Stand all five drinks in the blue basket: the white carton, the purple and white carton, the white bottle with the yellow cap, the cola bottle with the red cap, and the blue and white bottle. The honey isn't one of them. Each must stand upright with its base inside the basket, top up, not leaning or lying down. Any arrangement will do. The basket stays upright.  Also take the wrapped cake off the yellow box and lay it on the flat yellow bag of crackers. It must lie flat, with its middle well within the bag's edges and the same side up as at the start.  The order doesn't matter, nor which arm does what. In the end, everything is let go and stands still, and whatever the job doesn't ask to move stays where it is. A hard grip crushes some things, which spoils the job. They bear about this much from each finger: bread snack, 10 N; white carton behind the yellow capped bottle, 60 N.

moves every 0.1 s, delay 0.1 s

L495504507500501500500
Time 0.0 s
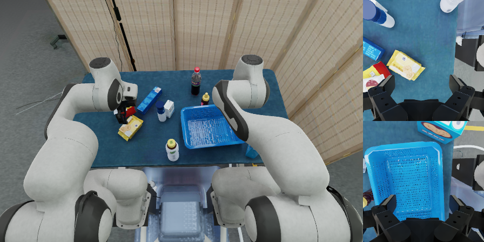C562 R556701366500600497501497400085e559614250 L432701366501600498502498400085e433613250

L491508514500503500500
L482515528500511500500
L478518536500519500500
L476519540500529500500
L476519539500536500500
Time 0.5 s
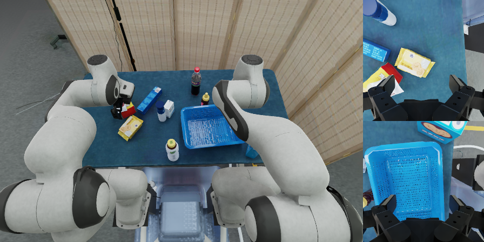C562 R556701366500600497501497400085e559614250 L425707377500600498480499402085e431609263

L477518537501538500500
L476519536501539500500
L477520536501540500500
L477521537500539500500
L476526539500534499500
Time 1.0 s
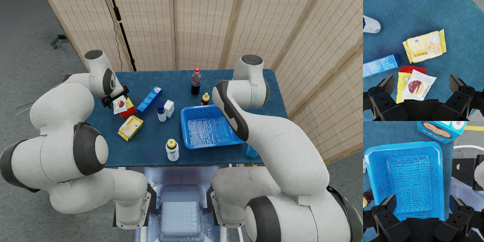C562 R556701366500600497501497400085e559614250 L413717395499600500420499441085e428606286

L477529540500530499500
L479534535500520499500
L484535529500510499500
L491529517500504500500
L495522509
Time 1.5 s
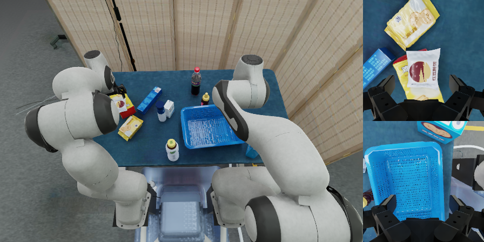C562 R556701366500600497501497400085e559614250 L402733411500600499403500475085e429610311

L500509503
L500502502
hold
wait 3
L501510502501501499500
L501520503
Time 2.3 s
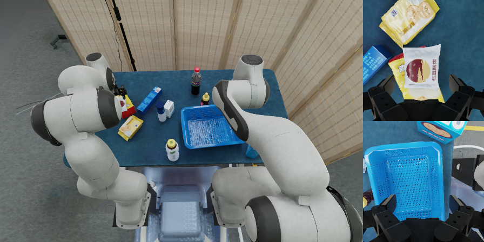C562 R556701366500600497501497400085e559614250 L402737412500600500403500476085e429613316

L500535503
L500541503
L501532503
L500521502
L500506501500501499488
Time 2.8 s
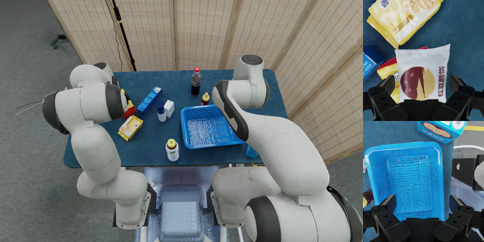C562 R556701366500600497501497400085e559614250 L402753413500600500403500477085e430617326

L499502500500501499488
L499501501500500500491
hold
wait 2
L501493499
L501485498
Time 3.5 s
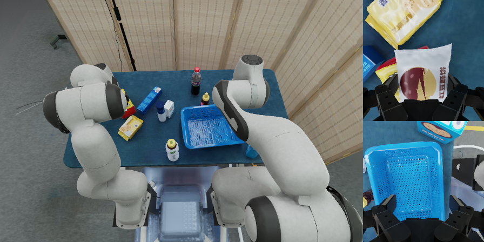C562 R556701366500600497501497400085e559614250 L402754413501600500403501477073e429617325

L507477485
L511475472
L520487455500498500500
L524498448500497501500
L524513449500497501500
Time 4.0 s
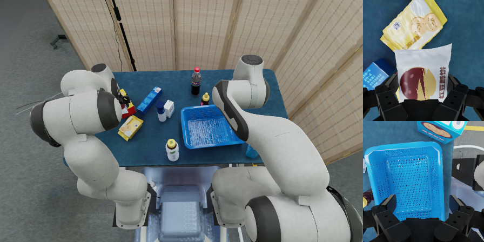C562 R556701366500600497501497400085e559614250 L408746401501600500403501475073e429611314

L520520455
L512529472
L508534484
L503530496
L501524500
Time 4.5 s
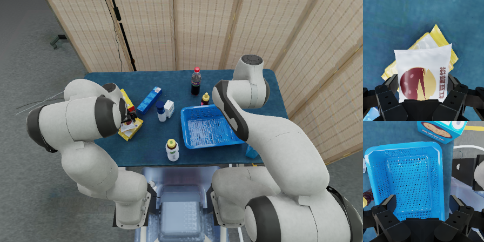C562 R556701366500600497501497400085e559614250 L416759385500600500404500473073e430610310

L500512501
L500508501
L500504500
hold
hold
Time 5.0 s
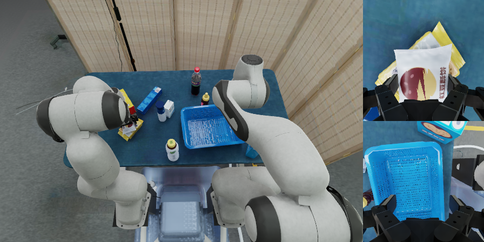C562 R556701366500600497501497400085e559614250 L416765385500600500404500473073e431613317

hold
R509500500501500500500 L500501500500500501512
R517500499502500500500 L500500500500500501512
R523500499503500500500 L500490500500499500509
R521501499 L500479500
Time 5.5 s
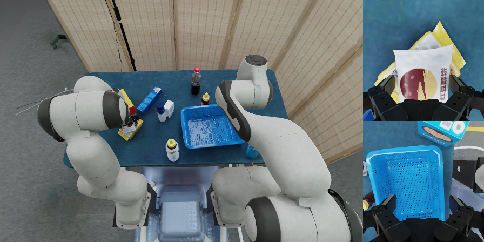C562 R561700366500600498501498400085e558614249 L416765385500600500404500473085e431612315

R512501500 L502459500
R504501500 L506448499
L517440502
L526439504
L539446510
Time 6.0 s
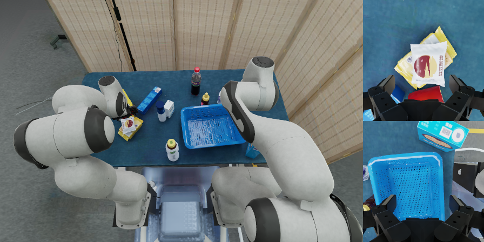C562 R565701365500600499501499400085e558615248 L420742387501600501404501473085e429607297

L545451512
L550461514
L553464515
L556470515
L556474516
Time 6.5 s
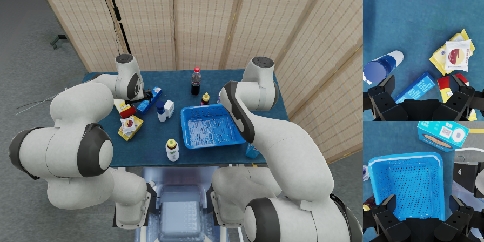C562 R565701365500600499501499400085e558615248 L446720395500600501404501473085e431606288

L548488515
L539498513
L520511507
L509516503
L500510500
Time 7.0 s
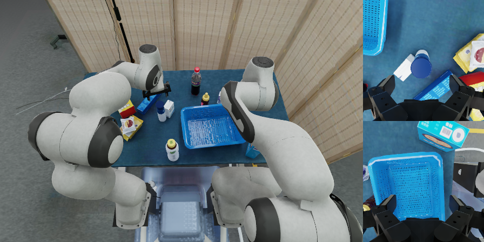C562 R565701365500600499501499400085e558615248 L466718401500600500404500473085e435607296

L499502500
L499496500
L499498499
L499499498
L499498498
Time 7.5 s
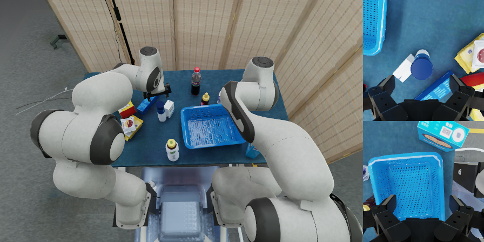C562 R565701365500600499501499400085e558615248 L466720401500600500404500473085e436607297

L499498499
hold
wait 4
L500508501500500501490
L501516501500500501490
L502527502500500500493
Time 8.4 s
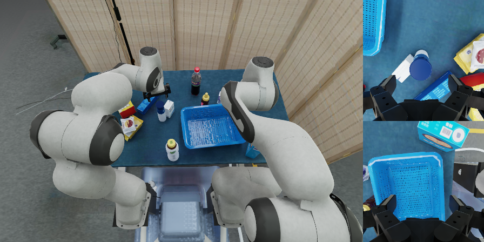C562 R565701365500600499501499400085e558615248 L465721401499600500404499473078e436607297

L502530503
L501524502
L501517501
L501507501500501500460
L501502501500501500460
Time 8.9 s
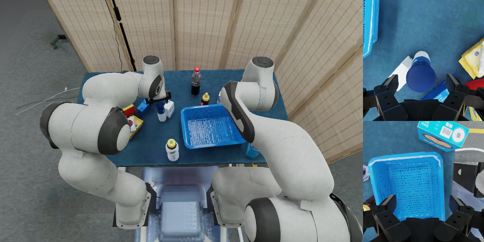C562 R565701365500600499501499400085e558615248 L466732401499600500404499473073e438608304

L501500501500500499460
L501500500500500500460
L501500500500500500460
L500501500500500500460
L500501500500500500460
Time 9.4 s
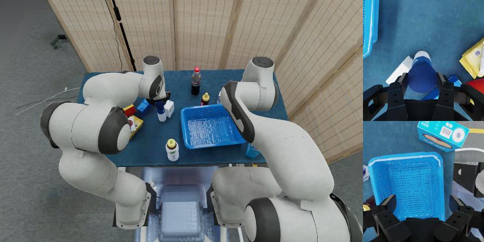C562 R565701365500600499501499400085e558615248 L466732402499600500404499473045e438608304

L500501500500500500460
L500491500
L500481500
L500459500
L500444500
L502438499
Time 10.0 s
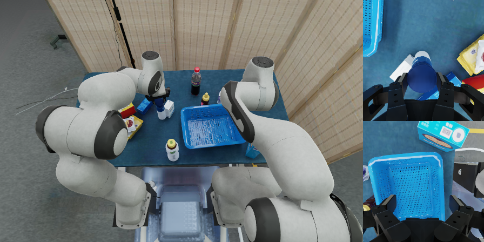C562 R565701365500600499501499400085e558615248 L466723402499600500404499473045e437607300

L504440498
L519456494
L532468490
L551481485
L559484483
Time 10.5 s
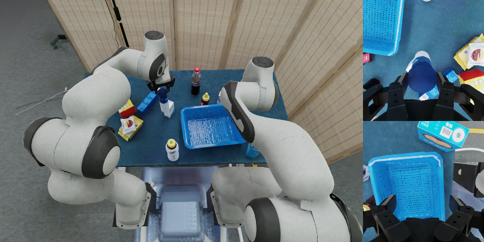C562 R565701365500600499501499400085e558615248 L476700399499600500404499473045e435606291

L564486482500500499490
L564490483
L557506485
L551519487
L538542491
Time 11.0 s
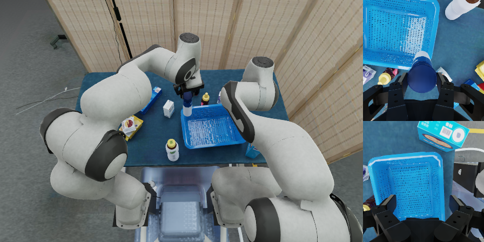C562 R565701365500600499501499400085e558615248 L507698390500600500404500474045e441607294

L530553494
L516556497
L509551499
L503535502
L502525502
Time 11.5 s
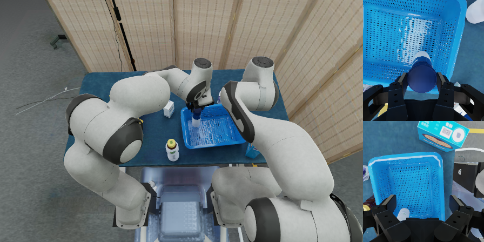C562 R565701365500600499501499400085e558615248 L518725387500600499404499473045e449610305

L502512502
L501508501
L500503501
hold
hold
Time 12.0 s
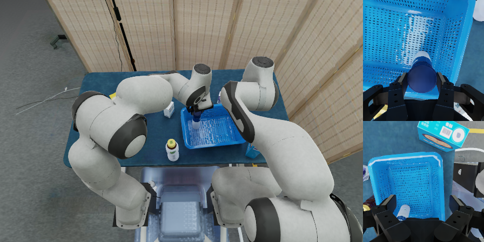C562 R565701365500600499501499400085e558615248 L519731387500600500404500473045e450611308

hold
R509500498 L500501500500500499522
R518500495 L500501500500500499522
R536500490501500501500 L499491501500500499522
R547500485 L499481501500500500515
R550500483 L488471507500502500505
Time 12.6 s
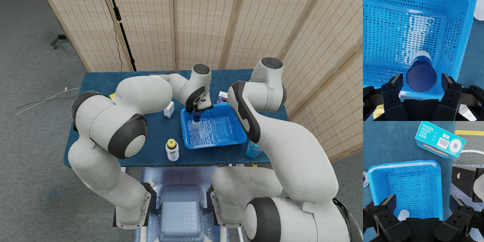C562 R575701363500600500500500400085e558615247 L519730387501600500404501473064e450611308

R546500485 L477471512500505500500
R532500491 L461483522500515500518
R524500493 L454494526499524500519
R509501498 L453503526499530500518
R503500500 L455505526500532499509
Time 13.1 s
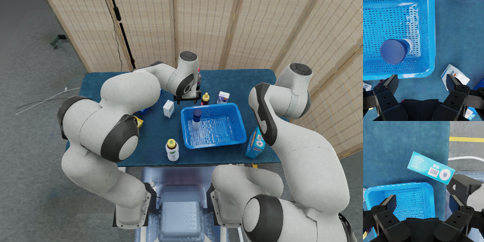C562 R593701358499600500500500400085e557616245 L502721397500600500400500500080e445609305

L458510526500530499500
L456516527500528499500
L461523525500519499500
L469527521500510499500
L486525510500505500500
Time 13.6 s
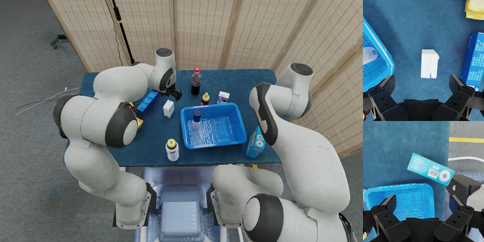C562 R593701358500600500501500400085e557616245 L479730410500600500410500545085e442611311

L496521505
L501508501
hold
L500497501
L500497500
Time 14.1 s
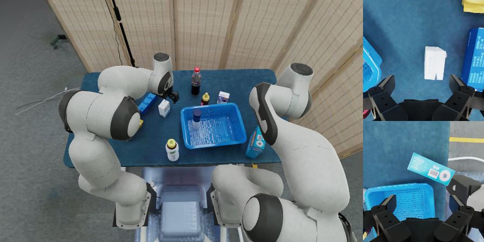C562 R593701358500600500501500400085e557616245 L476737412501600500412500547085e443613316

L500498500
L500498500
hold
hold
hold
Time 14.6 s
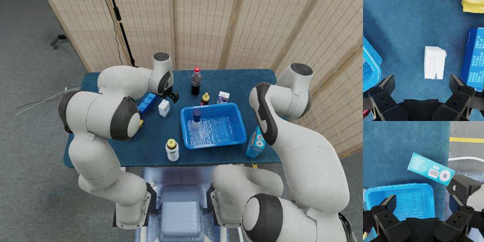C562 R593701358500600500501500400085e557616245 L476737412500600500412500547085e443613316

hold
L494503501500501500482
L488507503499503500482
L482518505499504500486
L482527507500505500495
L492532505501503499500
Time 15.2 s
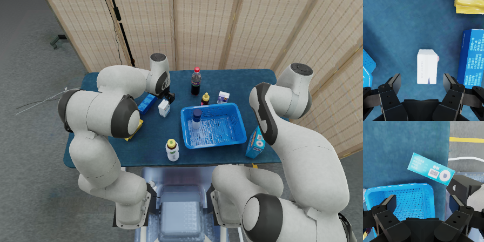C562 R593701358500600500501500400085e557616245 L471741413500600499414500551067e442614318

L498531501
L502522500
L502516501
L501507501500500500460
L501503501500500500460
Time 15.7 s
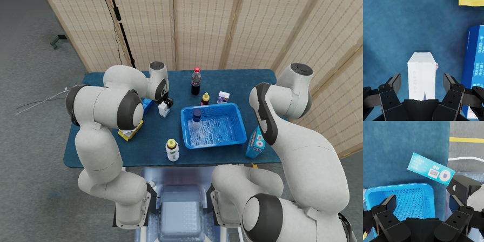C562 R593701358500600500501500400085e557616245 L470752413500600500415500552065e443617325

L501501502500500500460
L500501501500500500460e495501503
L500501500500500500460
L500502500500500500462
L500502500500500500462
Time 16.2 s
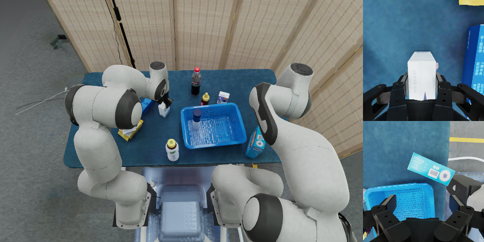C562 R593701358500600500501500400085e557616245 L470752413500600500415500552038e442618325

L500502500500500500462
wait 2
L501494498
L501486495
L503472481500499499490
L504462469
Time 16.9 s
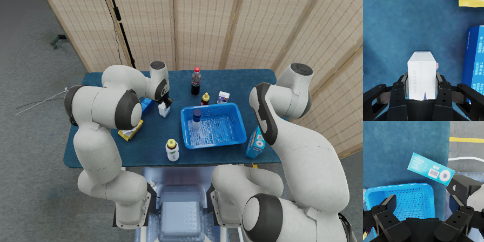C562 R593701358500600500501500400085e557616245 L470750412500600500415500552038e442616322

L508459454500495500490
L512461450500492500490
L519462450500490500490
L522463452500488500490
L527465456500485500490
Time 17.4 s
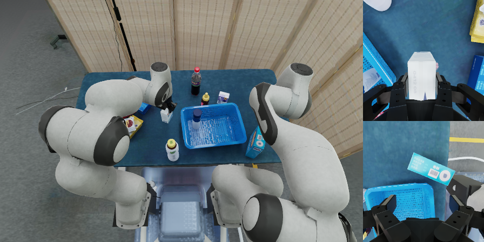C562 R593701358500600500501500400085e557616245 L477731390500600499409501541038e439607296

L531467459500484500490
L538470463500484500490
L542473467500483500490
L549485473500485500490
L551494478500487500490
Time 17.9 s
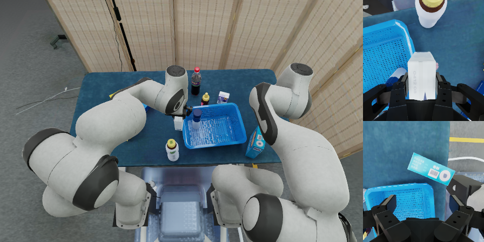C562 R593701358500600500501500400085e557616245 L496716370501600500401501512038e438606279

L548515486500490500490
L545529492500494500490
L533547497
L526554500
L514552502
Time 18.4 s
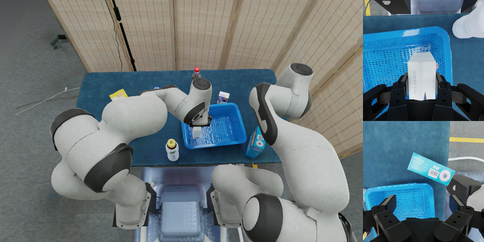C562 R593701358500600500501500400085e557616245 L518730364501600498400501500038e445607291

L508546502
L503531502
L501521502
L501512503
L501509502
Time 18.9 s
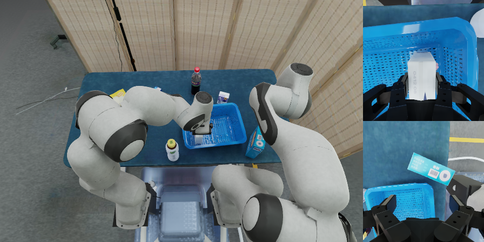C562 R593701358500600500501500400085e557616245 L521749364501600499400501499038e451611307

L501504501
hold
hold
hold
hold
hold
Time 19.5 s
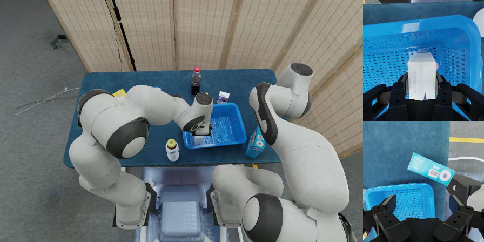C562 R593701358500600500501500400085e557616245 L521751364501600499400501499038e452612309

hold
hold
hold
L500499500500499500522
L500499500500499500522
L500490500500500500522
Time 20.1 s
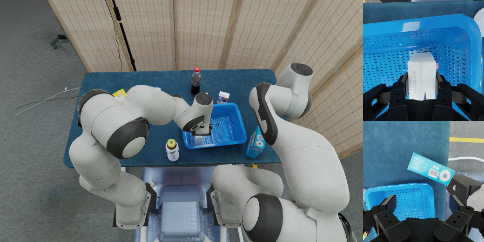C562 R593701358500600500501500400085e557616245 L521751364501600499400501499041e452612308

L500482500500500500515
L498465498500500501506
L497454496
L489444490
L482442485
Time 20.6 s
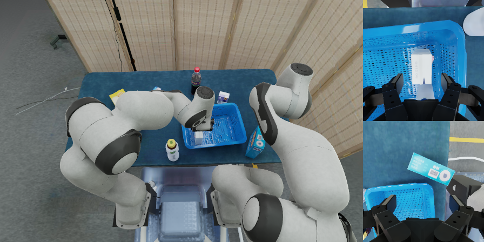C562 R593701358500600500501500400085e557616245 L521735364500600501400500499060e447609296

L470448479499500500525
L465453475499500499525
L458462470499499499522
L456466468499499500512
L454474466
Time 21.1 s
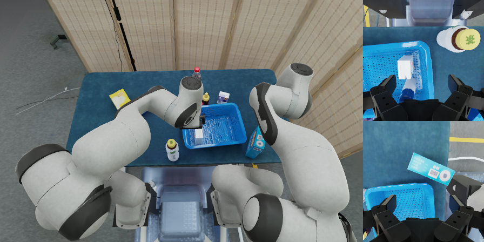C562 R593701358500600500501500400085e557616245 L504710353500600501400500498083e434609264

L455478467
L462492472
L470503478
L485515488
L494519494
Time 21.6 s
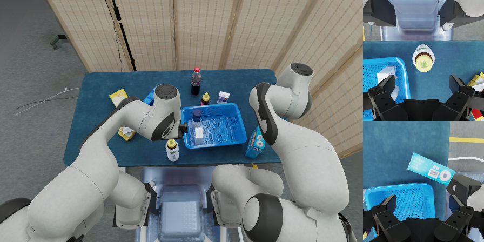C562 R593701358500600500501500400085e557616245 L485704339499600501400499498085e420619241

L501512498
L502505499
L502499500
hold
hold
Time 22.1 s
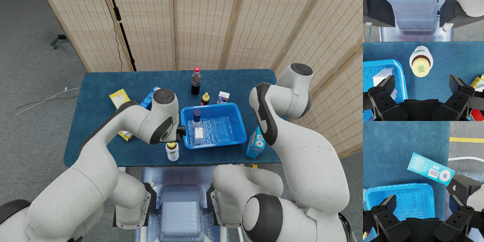C562 R593701358500600500501500400085e557616245 L484708339499600501400499498085e419620240

hold
hold
hold
hold
L501508500500501500481
L502517501500501500481
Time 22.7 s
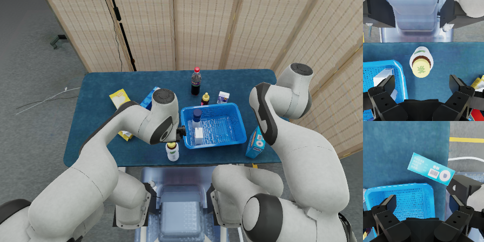C562 R593701358500600500501500400085e557616245 L484708338500600500400500498083e420619241

L503530501500501499485
L504536501501500499494
L502529501
L502520501
L501507500500500500460
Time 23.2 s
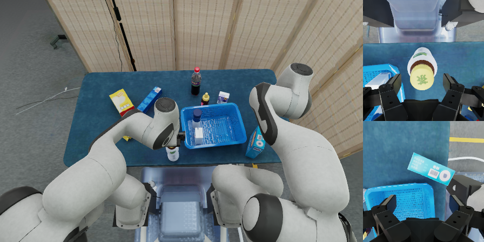C562 R593701358500600500501500400085e557616245 L485722339500600500400500499066e422616246

L501503500500500500460
L501500500500500500460
L501500500501500500460
L501500500501500500460
L500500500500500500463
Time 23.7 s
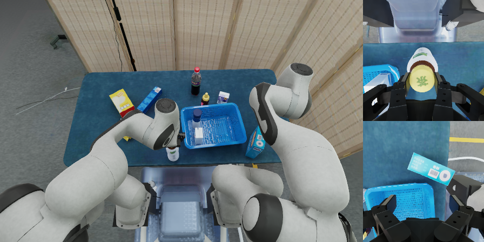C562 R593701358500600500501500400085e557616245 L485723339500600500400500499037e423615247

L500500500500500500463
L500500500500500500463
L500491500
L500482500
L500461500
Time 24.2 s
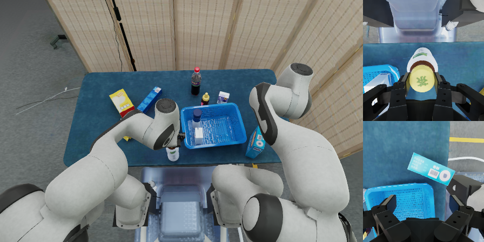C562 R593701358500600500501500400085e557616245 L485722339500600500400500499037e422616246

L500446500
L503435502
L507434504
L521444512
L533454517
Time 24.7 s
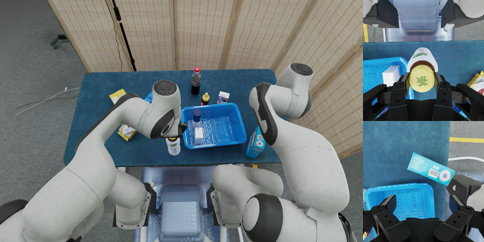C562 R593701358500600500501500400085e557616245 L488695340501600501400501499037e421619242

L550474524
L557483528
L560489530
L560489530
L559495529
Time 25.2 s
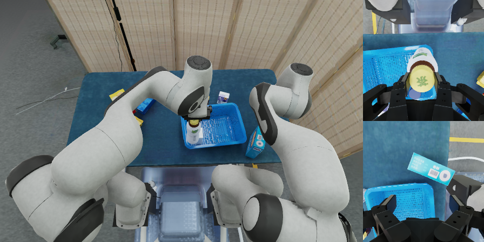C562 R593701358500600500501500400085e557616245 L514685352501600500400501499037e433609264

L559500529
L551516526
L544525524
L526542515
L514551510
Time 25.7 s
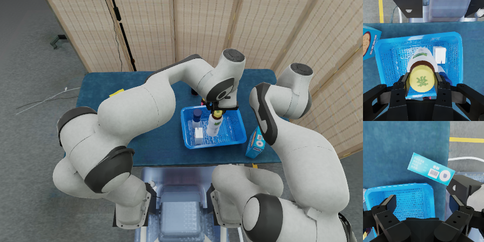C562 R593701358500600500501500400085e557616245 L540694364500600499400500499037e447607291

L503553505
L501549503
L501533503
L500522503
L500511503
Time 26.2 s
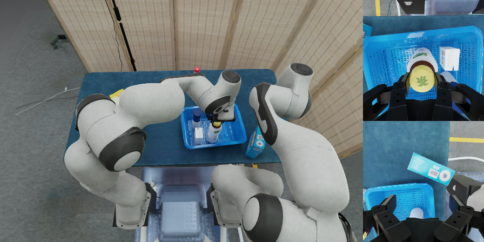C562 R593701358500600500501500400085e557616245 L542719365500600499400500499037e452610303

L500507503
L500503502
L500501502
L500501503
L500501503
L500501503
L500501503
L500501502
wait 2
L500501502500500500522
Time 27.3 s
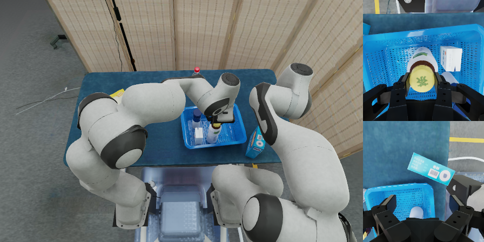C562 R593701358500600500501500400085e557616245 L543722366500600500400500499037e452611304

L500500502500500500522
R497503508501499500500 L500491501500500500522
R494507517 L500481500500500500515
R487514535500493500500 L490469499500500500506
R484518547499488500500 L480465499
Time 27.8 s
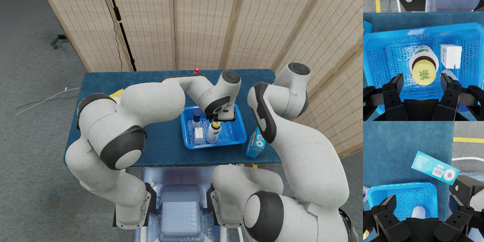C562 R591703362500600501504501400085e558614250 L543718367500600500400500499059e451610302

R481519555500480500500 L460474503500493500500
R482519554500475500500 L447483504499488500500
R483518553500471501500 L439495504499483500526
R484518553500469500500 L440498504500479500526
R484518553500468500500 L441501504500478500522
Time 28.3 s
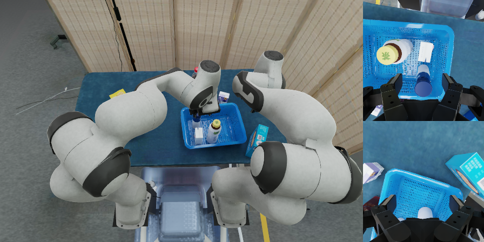C562 R581713388500600501546501411085e563607277 L520708370500600500402500478067e443607286

R483518550500467500500 L442502504500479500513
R483520551499469501500 L448502504500484499500
R484522553500471500500 L455501504500489499500
R482526555500474500500 L469501501500495499500
R481529555500478500500 L477500501
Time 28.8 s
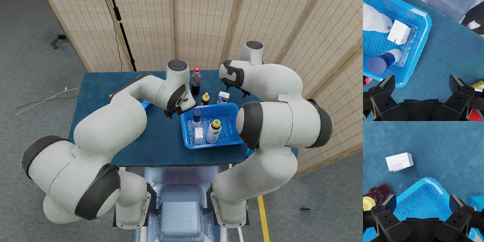C562 R572723414500600501587500451085e560609306 L493709372500600500413500450085e438607274

R484532547500486501500 L491499499
R488533540500493500500 L497499498
R494527522
R496521512 L500499498
R499510503
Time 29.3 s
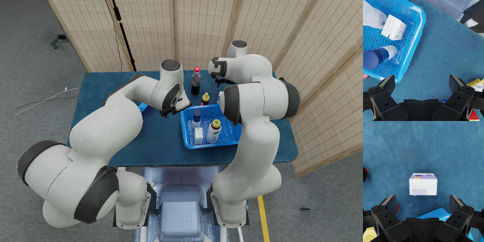C562 R565739433500600500595500468085e554618329 L489710373500600501414500450085e437607272

R500503502
hold
hold
hold
hold
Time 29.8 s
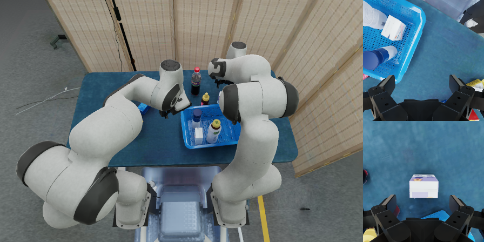C562 R565740433500600501595500468085e554620330 L489709372500600501414501450085e437607271

hold
R500510500
R501519500
R501533500500500501500
R501538501
R500530501
R500520502
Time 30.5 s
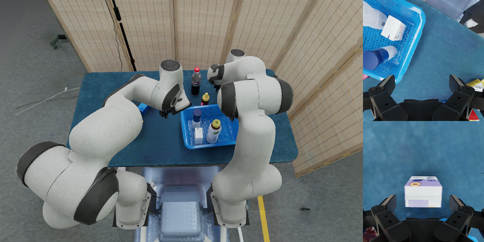C562 R565753433499600500595501468085e553623336 L489709372500600500414500450085e437607271

R499506501500500500460
R500502501500500500460
R500500501500500500460
R500500501500500500460
R500500500500500500460
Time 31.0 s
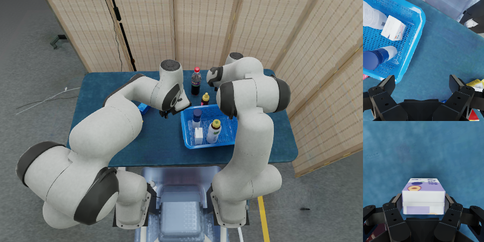C562 R565756433499600500595501468061e553625338 L489709372500600500414500450085e437607271

R500501500500500500460
R500501500500500500460
R500491500500500500460
R500482500
R500460500
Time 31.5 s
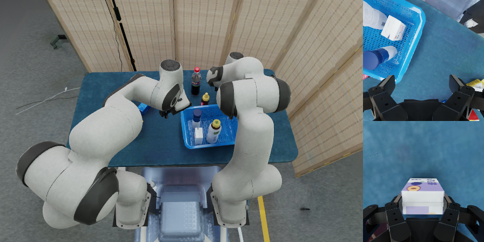C562 R565755433499600500595501468058e554624336 L489709372500600500414500450085e437607271

R501446499
R500439492
R499441485499501499490
R497457468499507499490
R496470456500512499490
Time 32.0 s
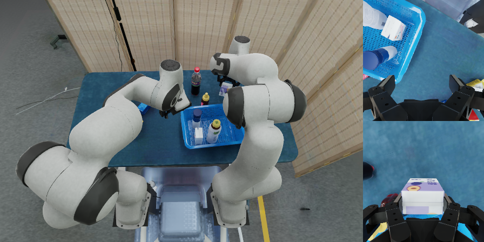C562 R564729430499600500594501466058e556615322 L489709372500600500414500450085e437607271

R495486443500518499490
R494490441501524499490
R495503444500522499490
R495513448501518499490
R496536461501511499490
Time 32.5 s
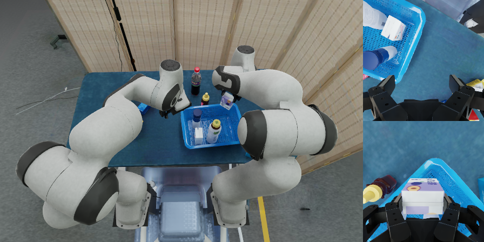C562 R562724402499600499577500436058e560607299 L489709372500600500414500450085e437607271

R497549471501505499490
R499556486
R500554497
R500539503
R499528502
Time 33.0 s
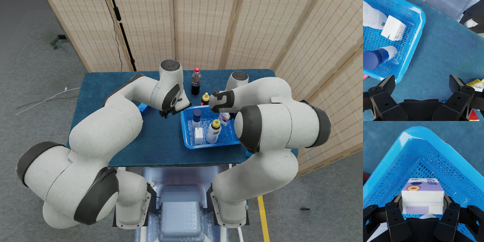C562 R562749391500600499572499430058e559608304 L489709372500600500414500450085e437607271

R499513501
R499509501
R500505501
R499502501
hold
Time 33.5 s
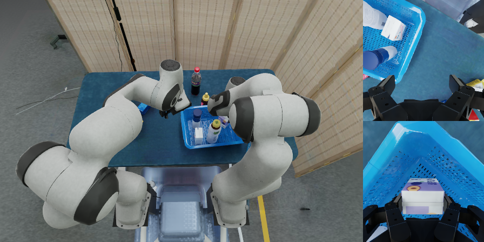C562 R561755391500600499572499430058e557610311 L489709372500600500414500450085e437607271

hold
R499500501500500500526
R499500501500500500526
R499491501500500500526
R500482500500500500520
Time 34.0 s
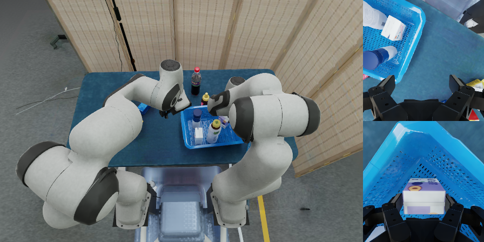C562 R561755392500600499572500430069e557610310 L489709372500600500414500450085e437607271

R499463502500500500512
R497451504
R490444515
R484445523
R477451533
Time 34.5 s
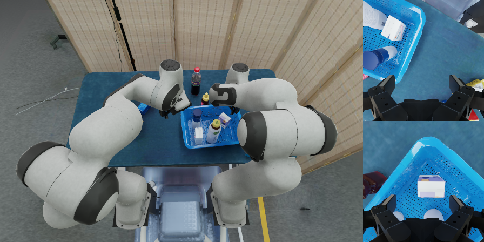C562 R558734397499600501572501430085e559607298 L489709372500600500414500450085e437607271

R476455536
R475460541
R474462544
R472465546
R471467546
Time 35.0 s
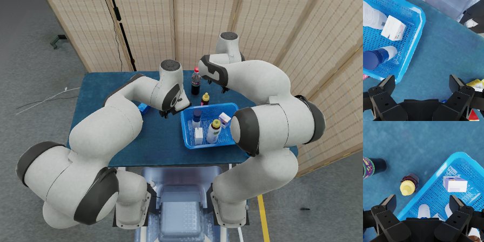C562 R543711417500600501572501431085e556609305 L489709372500600500414500450085e437607271

R471470547
R471471548
R471475549
R471479549
R477494540
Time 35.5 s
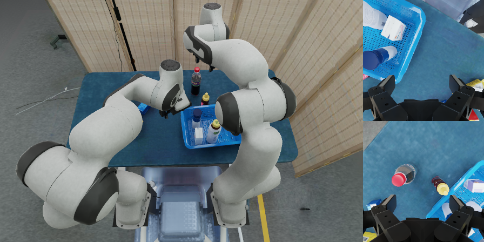C562 R526697442499600500572501431085e548616324 L489709372500600500414500450085e437607271

R482506531
R492515516
R498516507
R502508500
R503501499
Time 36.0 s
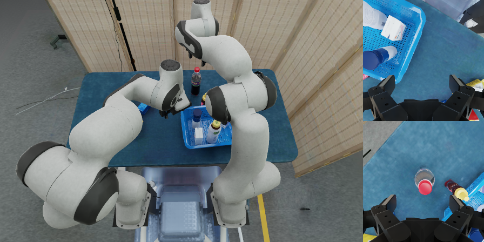C562 R519703453500600499572500431085e544626336 L489709372500600500414500450085e437607271

R503497499
R503497499
R502498499
R502498499
R502499499
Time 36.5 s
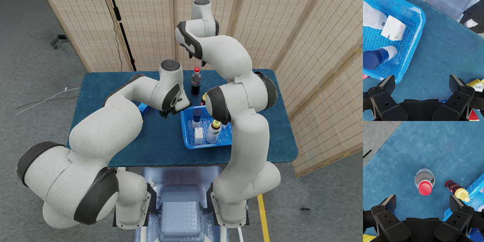C562 R519702453500600500572500430085e544625336 L489709372500600500414500450085e437607271

R502499499
hold
hold
hold
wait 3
R501509500501500500472
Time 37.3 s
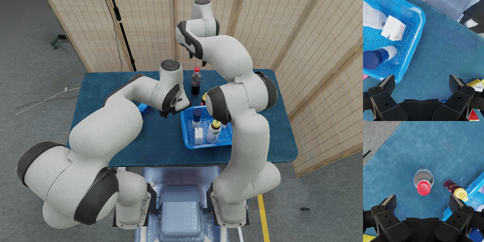C562 R520702453500600499572500430085e544625336 L489709372500600500414500450085e437607271

R501518500501500500472
R502530500501500500475
R501534501501500500485
R501527502501500500494
R500519502
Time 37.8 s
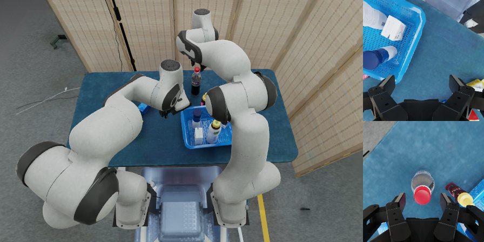C562 R521714452500600500571500430056e544626337 L489709372500600500414500450085e437607271

R500506501500500500460
R500502501500500500460
R500500501500500500460
R500500501500500500460
R500500501500500500464
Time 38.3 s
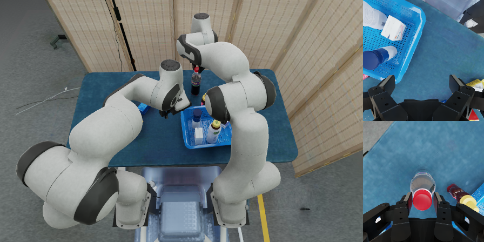C562 R521717452500600501572500430031e544626337 L489709372500600500414500450085e437607271

R500501501500500500472
R500501501500500500472
R500491501500500500472
R500482500
R500462499
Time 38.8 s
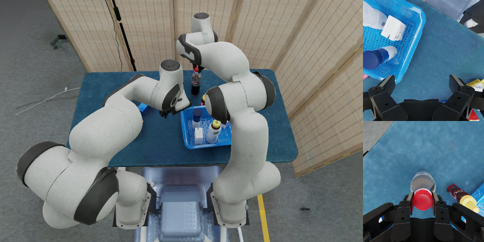C562 R521716453500600500572500430027e544626337 L489709372500600500414500450085e437607271

R501447497
R502436492
R503434489
R505436480
R507438474
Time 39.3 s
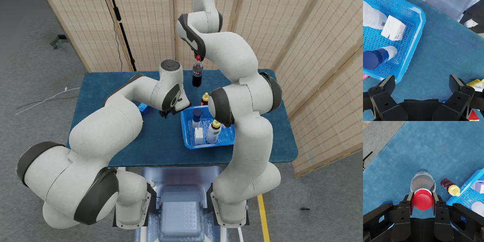C562 R522689450500600501571500430028e546621331 L489709372500600500414500450085e437607271

R512447461
R514455454
R516472443
R517482439
R519497436
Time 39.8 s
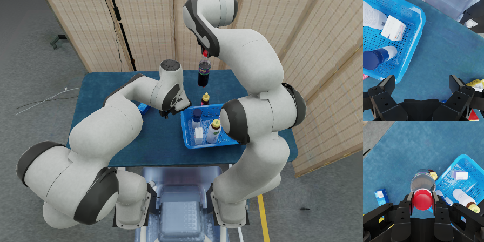C562 R529666428501600500571499430028e552611311 L489709372500600500414500450085e437607271

R519504438500500501490
R517519442
R516529445
R512545457
R510553466
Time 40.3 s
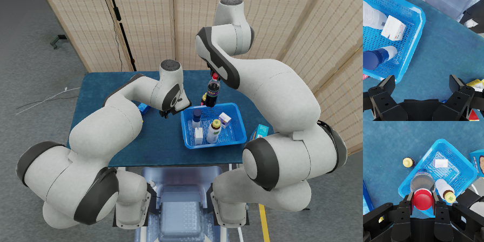C562 R538675398500600498571499430028e560606283 L489709372500600500414500450085e437607271

R506560482
R504562490
R501555497
R500548500
R499533502
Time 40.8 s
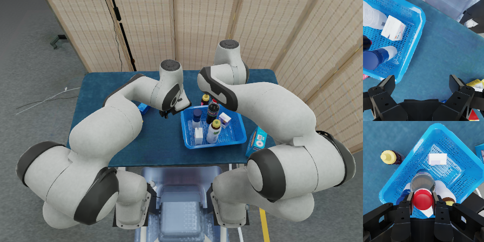C562 R541705389500600499571499430027e562606277 L489709372500600500414500450085e437607271

R500523502
R500512501
R500508501
R500503501
hold
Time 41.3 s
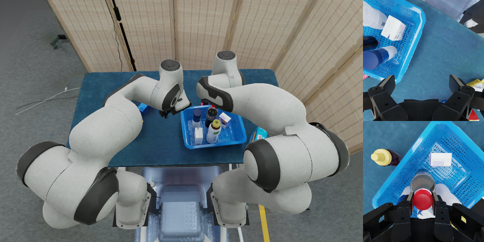C562 R541716390500600499571499430027e560606282 L489709372500600500414500450085e437607271

hold
hold
hold
hold
hold
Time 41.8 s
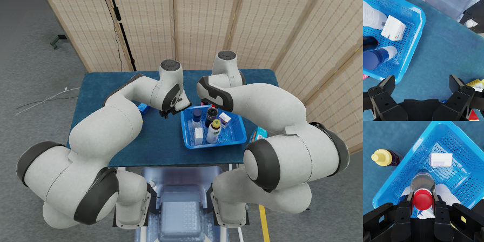C562 R541716390500600500571500430027e561606282 L489709372500600500414500450085e437607271

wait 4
R500500499500500500522
R500500499500500500522
R500491500500500500522
R500485500500500500514
R507475500499500500506
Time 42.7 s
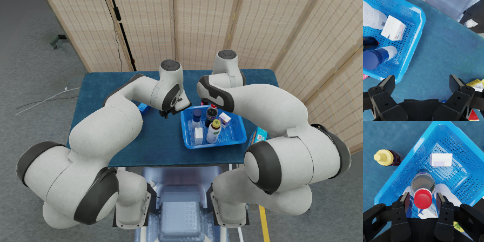C562 R541713390500600500571501430046e561606280 L489709372500600500414500450085e437607271

R514472498
R535477499
R550485500
R561496500500500499535
R561498500500499499535
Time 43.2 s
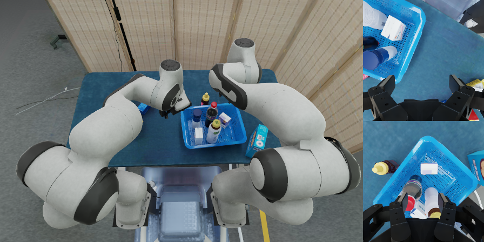C562 R556701390499600500571500430051e563607275 L489709372500600500414500450085e437607271

R560502499500499499532
R562504500500500500523
R562506501500500500515
R561506503500500500506
R552505502
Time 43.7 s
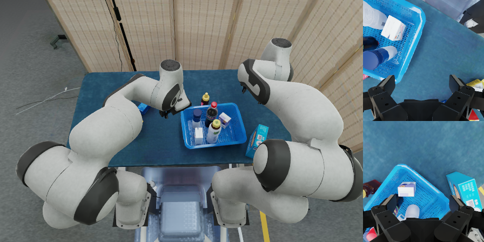C562 R588702390499600501571501430084e566607276 L489709372500600500414500450085e437607271

R545505502
R530504502
R522504502
R509503501
R503503501
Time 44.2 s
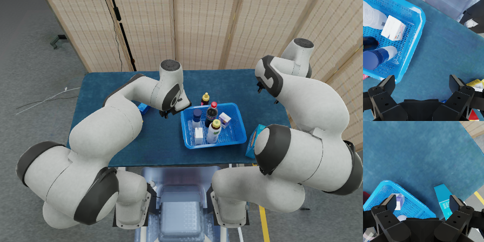C562 R606703391499600500571501430084e567606282 L489709372500600500414500450085e437607271

R500502501
R500502501
R501502501
R501502501
R501502501
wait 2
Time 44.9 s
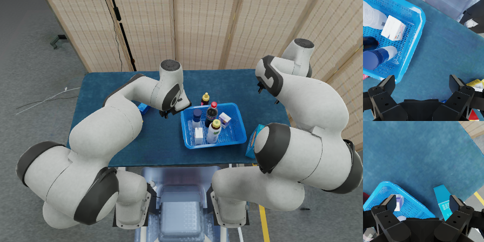C562 R606703391499600500572501430084e567606282 L489709372500600500414500450085e437607271

hold
hold
hold
hold
hold
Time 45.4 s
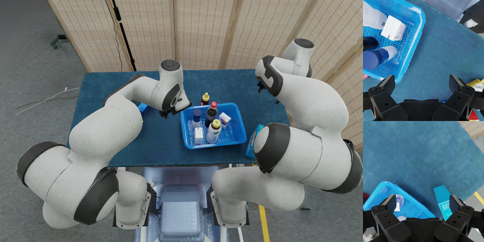C562 R606703391499600500571501430084e567606282 L489709372500600500414500450085e437607271

hold
hold
hold
hold
hold
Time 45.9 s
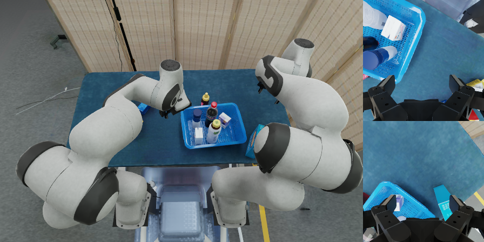C562 R606703391499600500572501430084e567606282 L489709372500600500414500450085e437607271

hold
hold
hold
hold
hold
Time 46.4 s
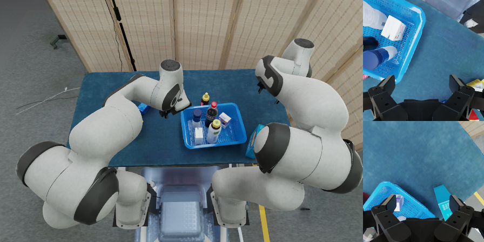C562 R606703391499600500572501430084e567606282 L489709372500600500414500450085e437607271

done
